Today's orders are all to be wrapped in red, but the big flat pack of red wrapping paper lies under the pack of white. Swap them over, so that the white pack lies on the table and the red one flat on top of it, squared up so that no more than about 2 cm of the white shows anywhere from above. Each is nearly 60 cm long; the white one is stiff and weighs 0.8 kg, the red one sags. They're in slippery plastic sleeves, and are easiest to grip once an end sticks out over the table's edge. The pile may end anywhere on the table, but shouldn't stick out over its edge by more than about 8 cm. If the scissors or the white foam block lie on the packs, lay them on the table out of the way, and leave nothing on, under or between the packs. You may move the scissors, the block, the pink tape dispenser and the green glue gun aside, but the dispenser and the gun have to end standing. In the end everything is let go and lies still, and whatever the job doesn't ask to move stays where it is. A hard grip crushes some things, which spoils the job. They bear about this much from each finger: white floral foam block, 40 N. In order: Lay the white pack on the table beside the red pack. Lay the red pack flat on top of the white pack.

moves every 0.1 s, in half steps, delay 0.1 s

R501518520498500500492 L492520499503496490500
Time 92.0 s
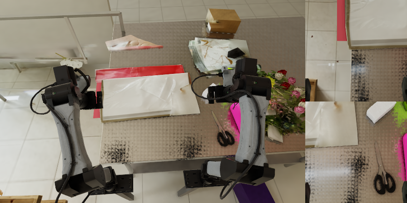C558 R569651359493589545600504508098 L431653354498590544600498509098

R500536542496498499492 L486540500503492479500
R500568575490498499477 L477566497507486465489
R498588593486496498480 L475576497514482454489
R498602603484496498472 L477584495517482445487
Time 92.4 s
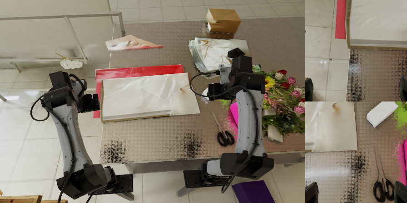C558 R569659370493590542599503510072 L425665354505589544597485519088

R498604607481498496481 L482588498520482439492
R496604609483498496472 L484588500522484437488
R497600613485498496480 L484586502524484434491
R500584621492498497472 L483588506524484434488
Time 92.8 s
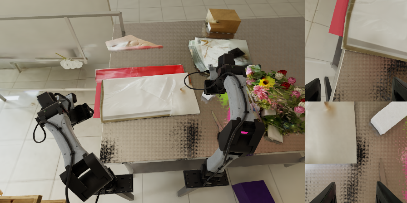C558 R569678386492595531599504513038 L418680352521583552586459530075

R501576625496498497481 L481592509522482435492
R498578619497498496476 L481590507524482434488
R495582614497498496484 L479586507524480434492
R494576592 L476586505524478434489
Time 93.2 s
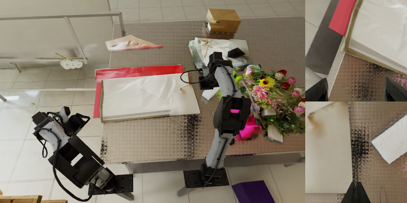C558 R569696404493597523599504514001 L412698352538569561564432536059

R494568577502500498500 L473582506524478434492
R495544553 L474574505524478438488
R494524543508500499500 L475564507523478444491
R496504529508502499500 L483540506521482459500
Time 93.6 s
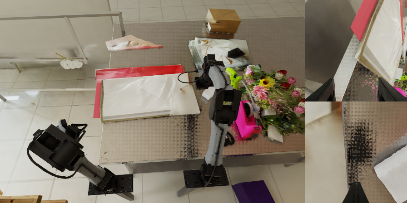C558 R569709414493598520599504515000 L406716352549551571534414538045

R495492521508502499500 L489520506518486469500
R494492515 L493500505516492482500
R494494515 L495494505513496488500
R494494515 L495490505509496495500
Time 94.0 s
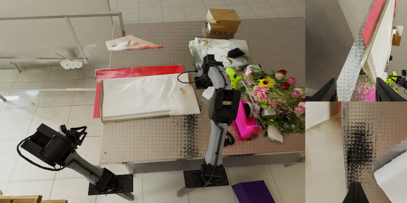C558 R569710415493597521599504514000 L404721352551540576519408535042

R496494513 L493490505510498499500
R496494513 L494490503508498499500
R497494510 L494490503508498499500
R499496508 L494492503506498499500
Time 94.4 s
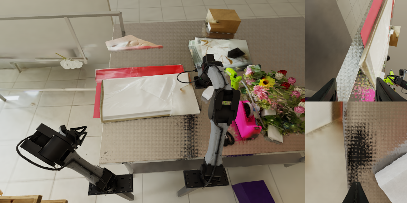C558 R568709416494597523599503514000 L404721352551538577517407534042

L496494503
L496498503
hold
hold
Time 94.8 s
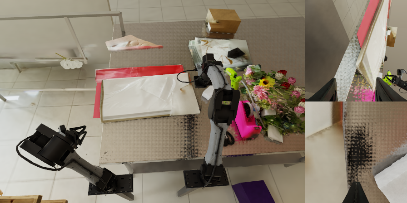C558 R568709417494597523599503514000 L404720352551536578516407532042

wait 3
R500516502 L505510507508500497500
R501530506 L516518514517500494500
R501556504 L533526524522500485500
R499578496492498501500 L556526529525502474500
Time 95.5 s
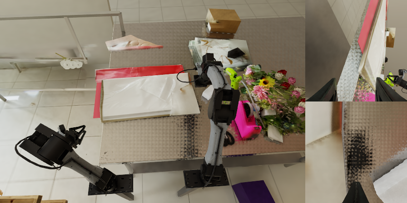C558 R568710420494596527599502514000 L402722354549532581520405525042

R498586484488498502500 L569520533520502465500
R497582478486498500500 L573512535515504460500
R495560476488498500500 L570502529504504451500
R491540477490498501500 L570504523490504443500
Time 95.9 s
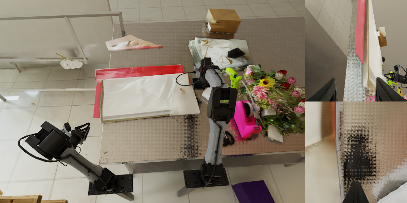C558 R568719421494596527599502514000 L406725362549516586528404503042

R483528476492498501500 L565510518482502440500
R475524477492500501500 L557514519476502443500
R468522474492500501500 L546518512473500445500
R464516474494502501500 L534514510476500455500
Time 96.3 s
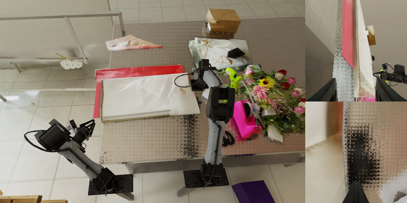C558 R565722421494596526599503515000 L412724367553506585518402496042

R466514474494502501500 L523510505480498468500
R467508476494502501500 L517510504483498476500
R458504475494500503500 L514506502488498485500
R450502474495498505500 L512506502490496489500
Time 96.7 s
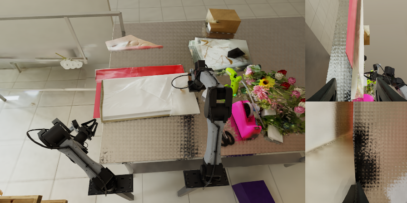C558 R563723421498597525599499513000 L414725367554505584506400502042

R450502474495496509500 L512506502491498491500
R452502476495496511500 L512508502491498493500
R461500477495496511500 L510508501493498495500
R467498478495496511500
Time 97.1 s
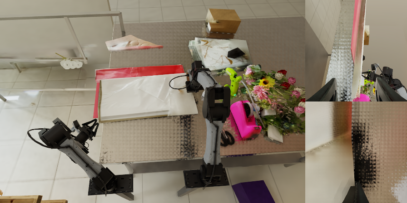C558 R561724420499597525599498512000 L416726367554505584501400505042

R469498478495496511500
R469498478495494511500
R469498478495494511500
R471494482497494508500
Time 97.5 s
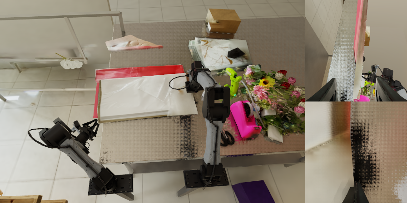C558 R560725419499597524599498512000 L416727367553506584501400506042

R476492487499496508500 L500496500
R485490494499498506500 L500496500
R496490499 L500496500
R502492502
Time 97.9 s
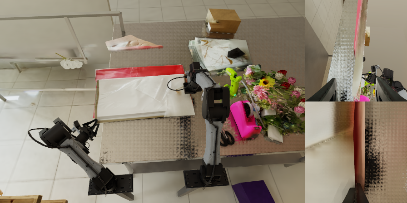C558 R556725417494597522599503514000 L416727367553506585501400506042

R507490505
R507490505
R507490505
R505490507
R505490507
R505490507
R505490507
R505492507
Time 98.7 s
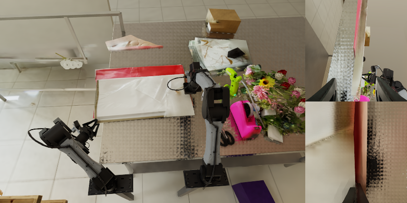C558 R556725417494597521599503514000 L416727367553506585501400506042

R505494507
R505494507
R506496503
R506498503
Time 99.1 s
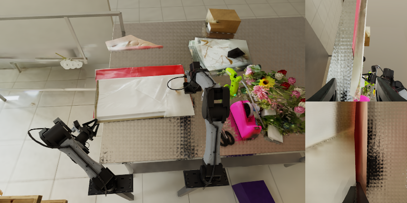C558 R556724417493597522599504514000 L416726368553506585501400506042

R506498503
R506500503
R506500503
R510488503 L503500506500500500494
R514478502 L507500509500502500494
R518452500 L510502513498502498486
R522430495 L508504513497500496489
R528406486506500497514 L502504512498498498487
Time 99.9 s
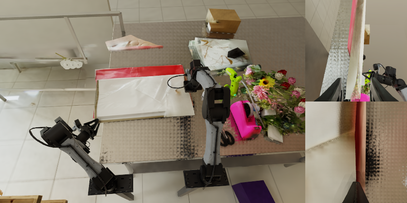C558 R556718417493598521599504514000 L418725369555505583503400504026

R535394477510500499507 L497508508496496497492
R548394449512500498522 L493512505495496495486
R557404426514498500517 L495510505496496497489
R565424398512498500533 L496508503497498496486
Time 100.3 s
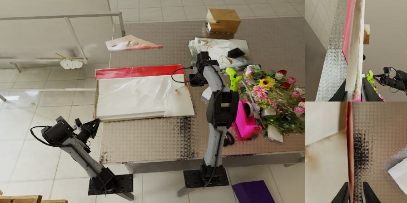C558 R561699413494595530599502514020 L418725369555505584503400505011

R566438390512498502523 L496508503497498496491
R561454395508496503533 L496500503497498494492
R552464404506494503522 L496492503497498494492
R533488431502494502510 L496478503495498491492
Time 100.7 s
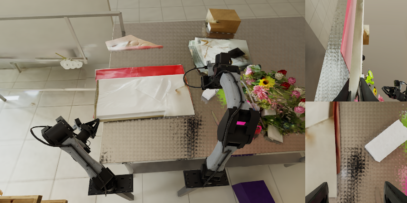C558 R573679395494589544599501512069 L418724370555505584502400505008

R519510449496494503500 L496466503494498489492
R506532469490494503500 L498460502496498488492
R503544479486496502500 L498464500496498488493
R502544484486496502500 L500478498494498489493
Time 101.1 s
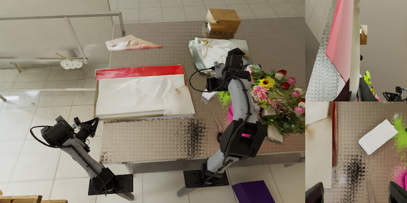C558 R576674391493587548599500514069 L418721370555504584500400505007

R502544486486498502500 L500484498495498491493
R502544486486498502500 L500486498495498493493
R502544486486500502500 L500488498495498493494
R503536490488500502500 L500488498495498493494
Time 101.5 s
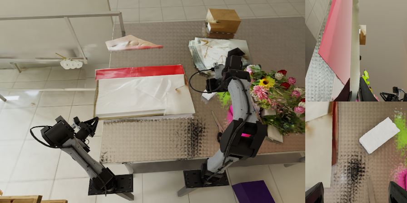C558 R576676390492588547599501515069 L418720370555504584499400505007

R503526494492500501500 L500492498495498493494
R502520498494500501500 L498494498497498494494
R502516500 L498498500497498494494
R500512502 L498500500497498494494
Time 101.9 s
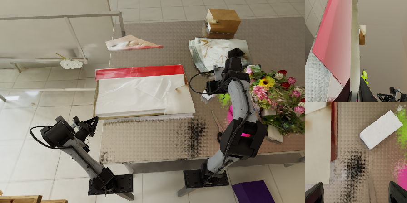C558 R576678389492589544599501515069 L418719370555503584498400505007

R500508502
R500504500
hold
hold
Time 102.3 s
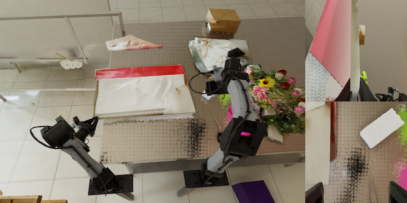C558 R576680389492590543599502515069 L418718370555503584498400505007

hold
hold
hold
hold
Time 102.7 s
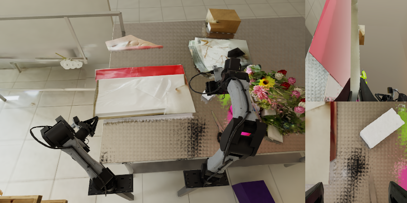C558 R576680389492590543599502515069 L418718370555503584497400505007

L500504500
L500504500
L500504500
L500504500
L500504500
L500504500
L500504498
L500504498
L502494488494502497494
L505482475492504497494
L507462461492506499493
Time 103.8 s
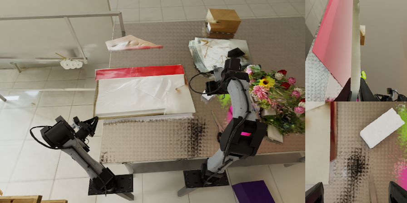C558 R576680389492590543599502515069 L418718370555504584496400508007

L507452445494508501493
L512450436498510502493
L516448437507514507491
L514448440516518514490
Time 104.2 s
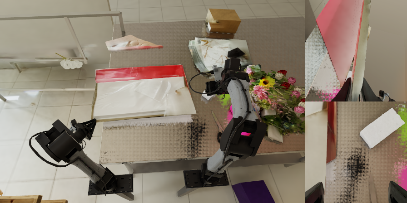C558 R576680389492590543599502515069 L418714361556515581485405528011

L514452438525518519490
L511466420533518522490
L509478402535518524490
L507488374536520526490
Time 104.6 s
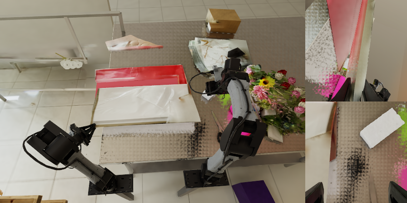C558 R576680389492590543599502515069 L420710352562515577481408533012

L508494350536524526490
L511508337538528527490
L518524336540532529490
L530540359542536531490
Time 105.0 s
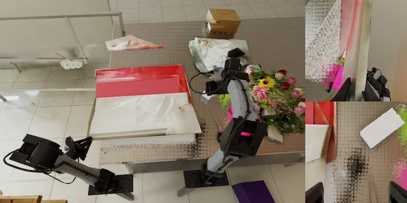C558 R576680389492590543599502515069 L419710332564509577479406529011

L538546380540536527490
L539548400539534523490
L537552412537532523491
L535546431535530522491
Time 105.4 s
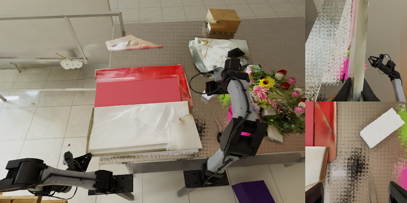C558 R576680389492590543599502515069 L420719316567504574487402516010

L531540445531526522491
L529524460527524519491
L524514469522520517492
L523504475518520514492
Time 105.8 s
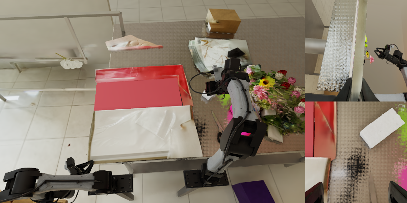C558 R576680389492590543599502515069 L421726311569501572494400508009

L521500477516518512492
L521496477513518510492
L521496479513518510492
L519496479513518510492
L519496479513518510492
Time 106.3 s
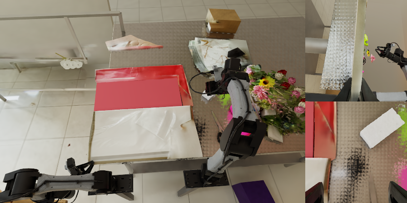C558 R576680389492590543599502515069 L421726310570501571495400506008

L519498479513516510492
L516498484511514509492
L513498488509510507493
L507498493507506505493
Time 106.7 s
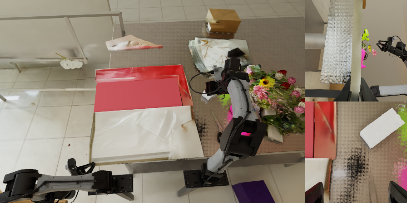C558 R576680389492590543599502515069 L423726308574501568498400503008

L504498497
hold
hold
hold
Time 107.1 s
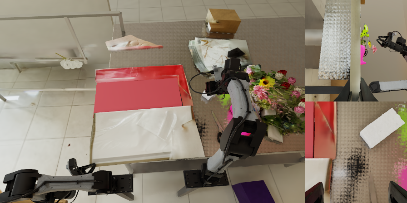C558 R576680389492590543599502515069 L424726307575500566499400501007

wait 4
R479516507492502501500
R457532512484502500500
R424556522471506498500
R401566531467508494500
R390574537463514493500
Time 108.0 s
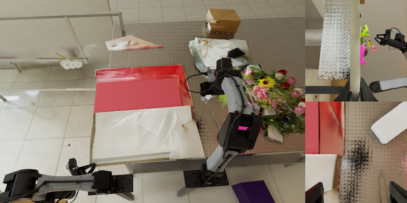C558 R568687390490595531599505516069 L424726307576500566499400501007

R390578539462518491500
R398582538466520490500
R404586535473518492500
R423590524483516492500
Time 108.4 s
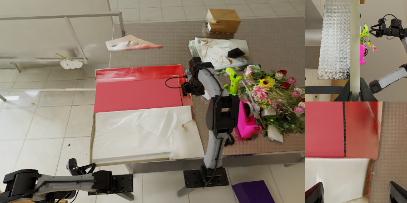C558 R548702395493599507599506512069 L424726307576500565499400501007

R438594516491514493500
R457586508497510494500
R471586498499508494500
R486578486495504493500
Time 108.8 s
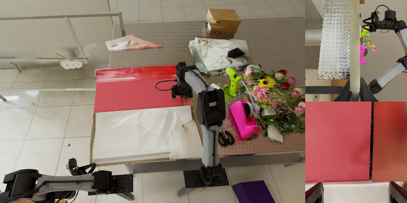C558 R538716399494600504600506507069 L424726307576500565499400501007

R493566481493502493500
R501548478495502493500
R505534475497502492500
R510522468497500494500
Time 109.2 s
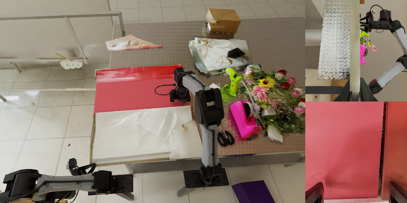C558 R537724397494600502600506505069 L424726307576500565499400501007

R513512464
R518512453495500495500
R519512447495498495500
R520510453495498495500
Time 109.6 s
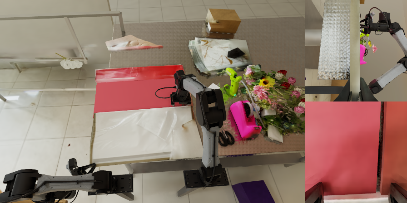C558 R538725394495600503600505505069 L425726307576500565499400501007

R522510455495500495500
R519508461495500495500
R517508463494500497500 L496500501
R514508470494500497500 L496500503
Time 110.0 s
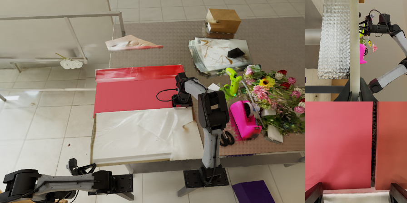C558 R540725390496600505600504506069 L425726307576500565499400500007

R511508474494502497500 L494500503
R509508475494502497500 L494500503
R509508477494502497500 L494502503
R509508477494502497500 L494502503
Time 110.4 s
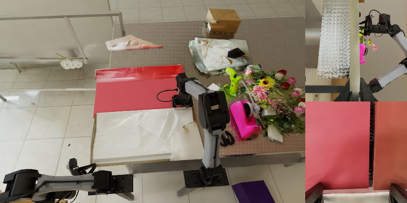C558 R540725390496600505600504506069 L425726307576500565499400500007

R507508479494502497500 L494502503
R507506479494502497500 L494502503
R506506481 L494502503
R502506486 L494500503
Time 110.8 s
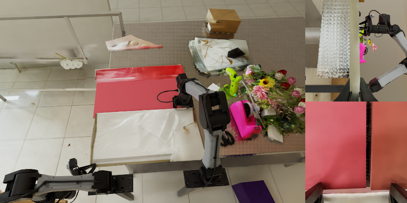C558 R541725389497600504600503506069 L425726307576500564499400500007

R501506490 L494500503
R499504490 L497500504
R499504490 L497500504
R499504490 L497500504
R499504490 L496500503
R499504492 L496500503
R499504490 L496500503
R499504492 L496500503
R499504492 L496500503
R499504490 L496500503
R499506492 L496500503
R501506490 L496500503
R499504492
R499504492
R499504492 L498500502498498498536
R499504492 L498500502498500498536
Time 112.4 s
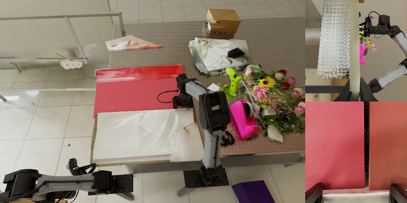C558 R541725388497600503600502506069 L424726308575500566499400501013

R499504496 L507500493500506500523
R499504496 L516500484502516502500
R499504496 L520500481502518502500
R499504496 L520500481502516502500
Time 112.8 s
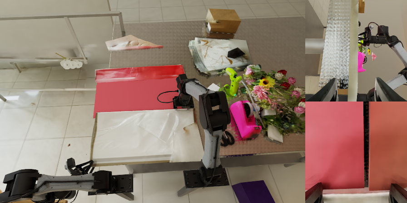C558 R541725388497600503600502506069 L422726310570500571498400502041

R498494502 L498500484499508504500
R499484506 L474498487497500508500
R500454516 L441498500492488513500
R499424534508498503500 L423498512488478514500
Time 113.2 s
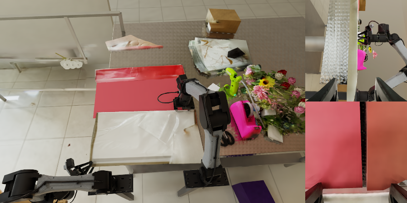C558 R542725385499600498600502505069 L420725308571502570501400503041

R511392549521496503500 L424496549485476512500
R525370553531494506500 L430492582485474508500
R557352549545492506500 L444488623487478506500
R579338548557488506500 L449488648487478506500
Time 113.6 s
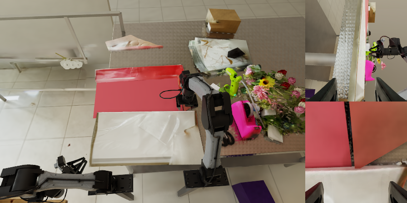C558 R546715384499600495600502503069 L410725315564513576509401510041

R602340535563484504500 L453484662488478502500
R612358519561480502500 L452478666489474495500
R605380512553478501500 L458476667492476487500
R592390510548476500500 L468472666495480474500
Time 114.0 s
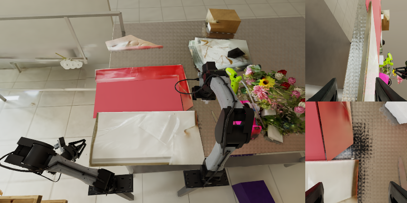C558 R565693386495597523600504503069 L404726340558526577524404514041

R560414514540476499500 L487478661500490458508
R536430515534478497500 L503486657503498447508
R511450519524482497500 L513496642505504447509
R501460520518486498500 L525508624500508439505
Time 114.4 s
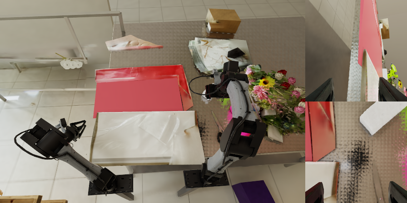C558 R576683384493593536599504509069 L399724367557521580530405504050

R499464520518488498500 L538516592489508435500
R501464520516492496500 L555524567478508428500
R501464520516494496500 L566534554470508429500
R501466520516494496500 L572540555467508432500
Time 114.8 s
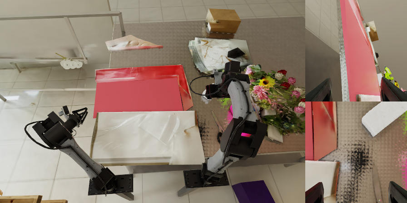C558 R576683384491593537599505512069 L399721385560507580528405487053

R500466518516494496500 L573542549463506436500
R500470514512496496500 L560544544460502441500
R501476510508498499500 L529532536468498460500
R501484510506500499500 L510522531481494476500
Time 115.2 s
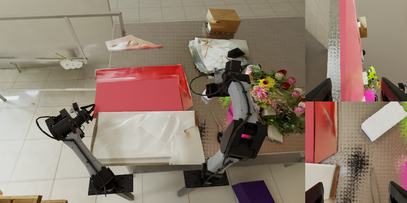C558 R576680386491591541599503515069 L410724392566501575507400495053

R501490506 L503520520488494487500
R501496504 L504524514493496491500
R500496502 L505524509495498495500
L505524509495498495500
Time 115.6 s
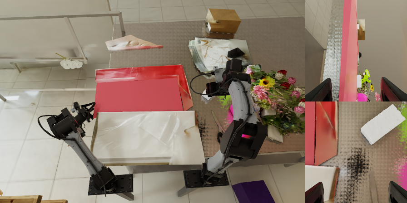C558 R576679386491590542599503515069 L410723394565500576501400500053

L507524509496498497500
L507524509
L507520505
L503514504
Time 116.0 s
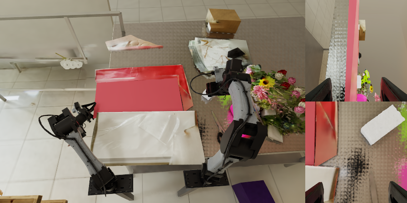C558 R576679387491590542599503515069 L411725395565500576499400501053

L498506502
hold
hold
hold
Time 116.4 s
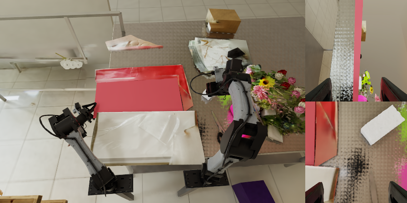C558 R576679387491590543599503515069 L411727395564501577499400502053

hold
L502500502500500500492
L504500503500500500492
L507500505500500500477
L507500507500500500481
L505500507500500500474
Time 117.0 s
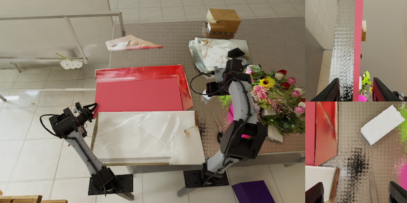C558 R576679387491590543599503515069 L412727396564501577499400502032

L503500506500500500482
L500500502500500500481
L500500500500500498489
L501502504498498498495
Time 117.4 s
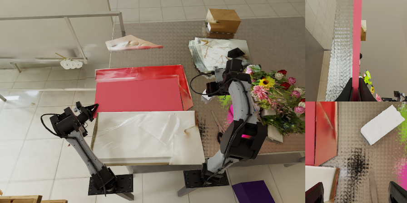C558 R576679387491590543599503515069 L412726397565501576500400500006

L499502508497498496495
L499500524497498496495
L497498539495498495495
L496488547491498493495
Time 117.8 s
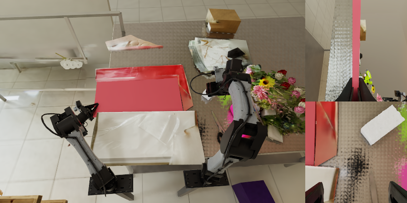C558 R576679387491590543599503515069 L412726399565500576501400499005

L494480549487496494495
L493466539483494494495
L494450531481494494495
L493448523483492496495
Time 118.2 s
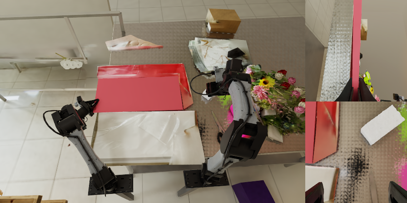C558 R576679387491590543599503515069 L412724405567503574500400505006

L492456517488492498495
L491468511494492499495
L491476509496492499495
L491478509496492499495
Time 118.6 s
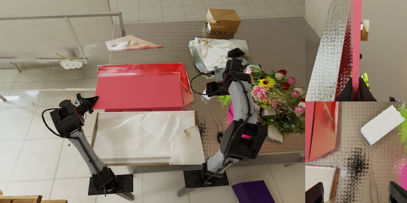C558 R576679387491590543599503515069 L413720407567506574499401510006

L491478507496492499495
L491478509496492499495
L491478509496492499495
L491480507496492499495
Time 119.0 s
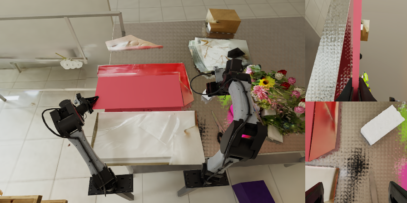C558 R576679387491590543599503515069 L413720407567507574499401511006

L491486505498492498495
L490490501498494498495
L494496499
L496500497
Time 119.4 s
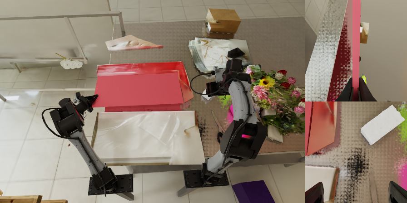C558 R576679387491590543599503515069 L412718408565508576497401512005

L499502496
L502502498
L502504498
L502504498
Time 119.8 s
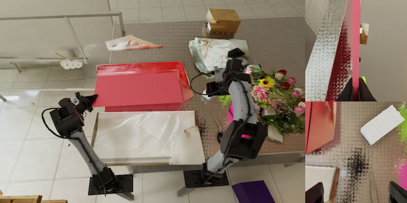C558 R576679387491590543599503515069 L412718408564508576497401512005

L502504498
L502504498
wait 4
L503492475
L506480453496504499495
L507466418494506499495
L506454392496510499495
L509460368500514500495
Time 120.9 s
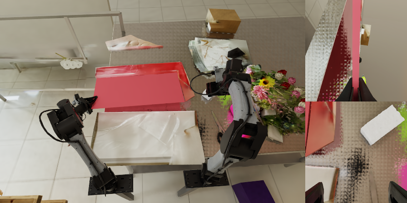C558 R576679387491590543599503515069 L412714401562512577497402518005

L515466359506518499495
L523478354514520502495
L525490357523520505495
L518500366532516516495
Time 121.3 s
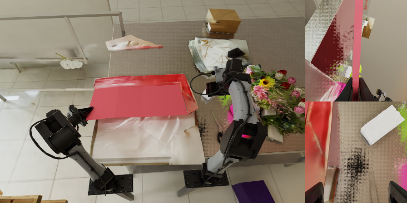C558 R576679387491590543599503515069 L414709377567515573489405530006

L508506364535514524495
L506512348533514524495
L504514330531514524495
L503522326530516526495
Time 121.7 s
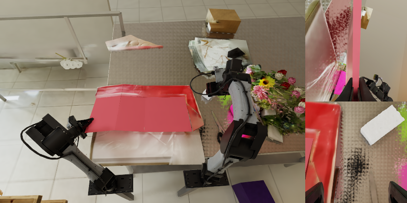C558 R576679387491590543599503515069 L416708356569511572485405529005

L511530327528518527495
L519540352527520525495
L520542380523520519495
L520546407524516511495
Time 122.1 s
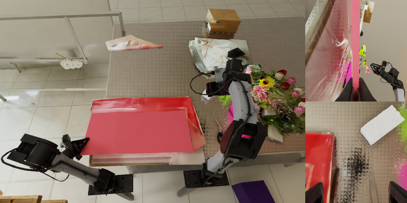C558 R576679387491590543599503515069 L416711333570512571494403522005

L520552421527514504495
L517552443529512504495
L513550458529510502495
L510540470521510503495
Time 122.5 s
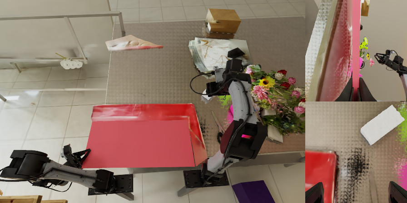C558 R576679387491590543599503515069 L418718322571505570497401511005

L507532479515510504495
L506520485509508505495
L504516487506508503495
L505514489506506501495
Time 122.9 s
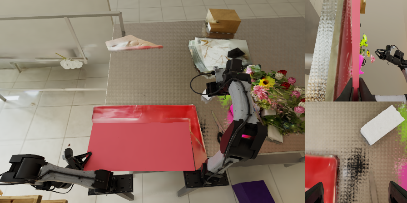C558 R576679387491590543599503515069 L418721320572502569498400505005

L503512492504506501495
L503512492504506499495
L503512494
L503510494
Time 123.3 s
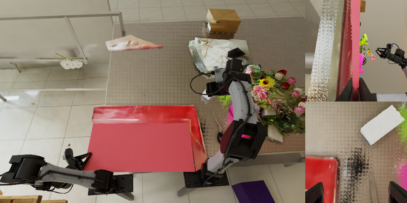C558 R576679387491590543599503515069 L419721320573502568499400504005

L503504494
L501502496
hold
hold
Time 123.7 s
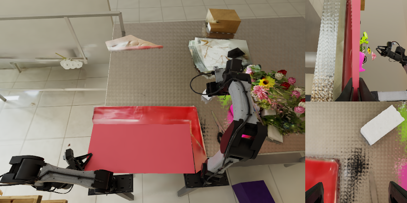C558 R576679387491590543599503515069 L419722319574501567499400502005

hold
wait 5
L502488502494500499495
L503476504488500500495
L504466518486500500495
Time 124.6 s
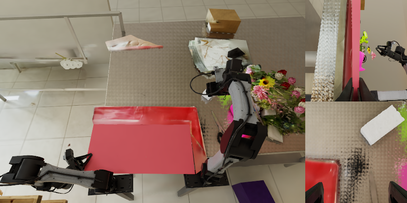C558 R576679387491590543599503515069 L419722319574501567499400503005

L502460530484500502495
L506468544488500502495
L507476552492498501495
L503486538498492500495
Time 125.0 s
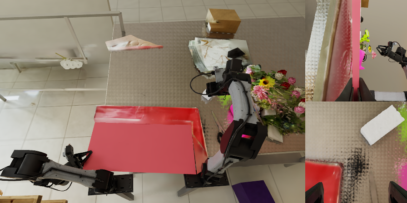C558 R576679387491590543599503515069 L420718322577505564499400509005

L499492522500488502495
L494500499504484503495
L492508485508482503495
L491516481510484503495
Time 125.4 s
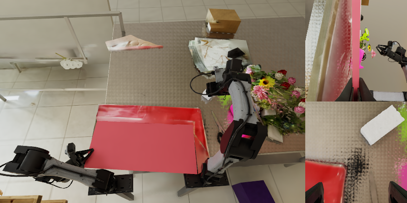C558 R576679387491590543599503515069 L421718323577505563498400510005

L494522483512484502495
L493522493510486503495
L492518499508488501495
L491510505506488501495
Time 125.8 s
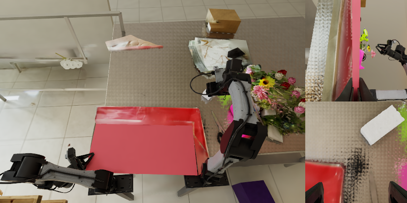C558 R576679387491590543599503515069 L422721319576501566498400504005

L491506507504490501495
L489504508503490504495
L489502508503490504495
L489502508503490504495
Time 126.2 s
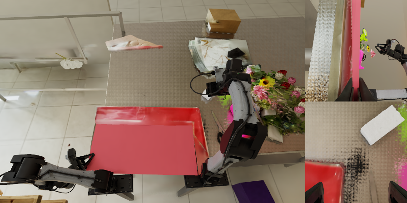C558 R576679387491590543599503515069 L422722319575500566498400503005

L489502508503490504495
L489502508502490502495
L491502507500490502495
L491502509500490502495
L491502509500492502495
L493502509500492502495
L493500509500492502495
L493500507500492502495
L493500507500492502495
L493500507500494502495
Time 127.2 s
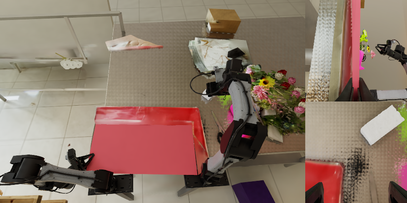C558 R576679387491590543599503515069 L422722319575500566498400503005

L493500507
L495500507
L497500504
hold
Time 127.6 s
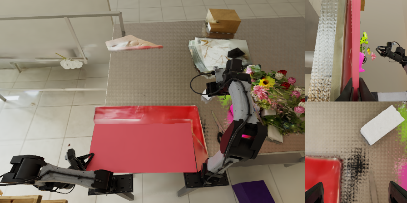C558 R576679387491590543599503515069 L421722319573501568499400502005

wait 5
L500496500
L498494500
L498490502
L496488503
L494488503
L492490503
L492492503
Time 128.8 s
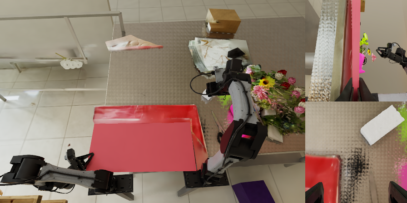C558 R576679387491590543599503515069 L421722320573501569499400502005

L492496503
L492496503
L492498503
L494498503
L494498503
L494498503
L494498501
L494498501
L496498501
hold
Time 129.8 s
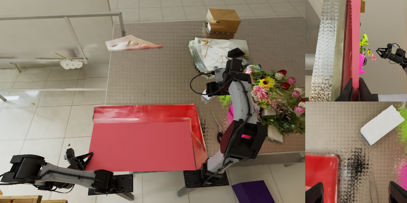C558 R576679387491590543599503515069 L420722320572501569499400502005

hold
hold
L500498500500500500514
L502498500500500500509
L504498497502502500506
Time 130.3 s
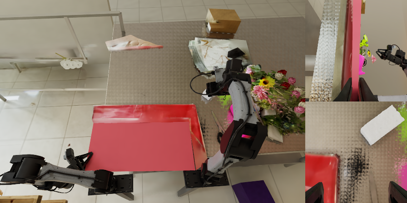C558 R576679387491590543599503515069 L419722321571501570498400503012

L509498493502506502500
L511498490502508502500
L511498490502508502500
L509498493502506502500
L497498490501504504500
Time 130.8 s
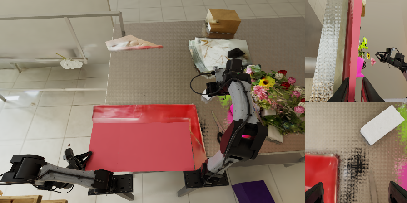C558 R576679387491590543599503515069 L418722321570501571498400504015

L484498488497500508500
L462496487490496513500
L442492486486490518500
L423476486479486521514
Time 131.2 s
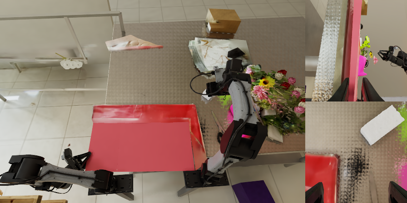C558 R576679387491590543599503515069 L416722320570506571503400505015

L420460487475482522514
L420440490472482518539
L423430494472482516532
L441446498475486509515
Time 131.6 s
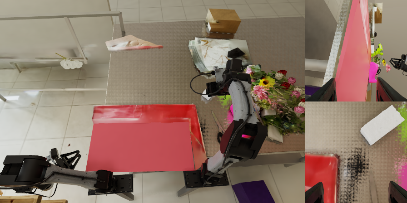C558 R576679387491590543599503515069 L402713318563525574518403518059

L457462498480488505500
L477482497488490498500
L486494498494492497500
L490498497496494499500
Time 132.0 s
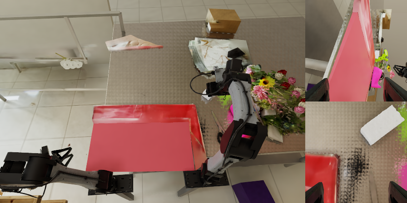C558 R576679387491590543599503515069 L398709318559532574520405525059

L490498497
L490498497
L490498497
L490498499
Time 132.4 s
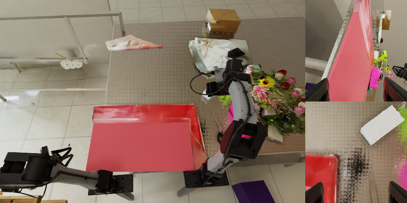C558 R576679387491590543599503515069 L398709318559532574518405526059

L492498499
L494498501
L496500501
hold
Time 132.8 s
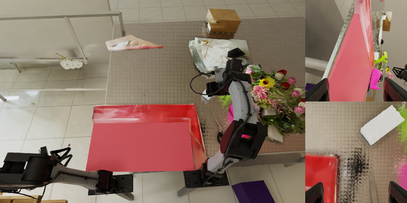C558 R576679387491590543599503515069 L397708318558532574518405527059

hold
hold
hold
hold
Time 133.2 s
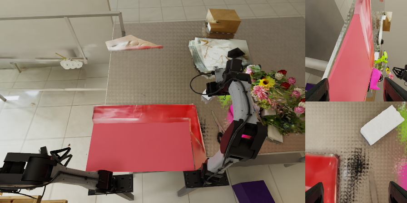C558 R576679387491590543599503515069 L397708318558533574518405527059

hold
hold
hold
hold
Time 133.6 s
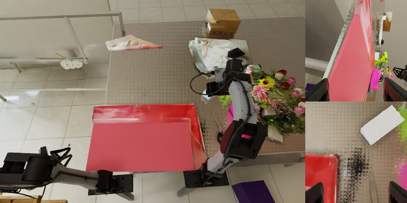C558 R576679387491590543599503515069 L397708318558533575518405527059

hold
hold
hold
hold
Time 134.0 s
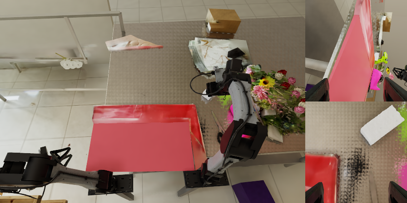C558 R576679387491590543599503515069 L397708318558533575518405527059

done
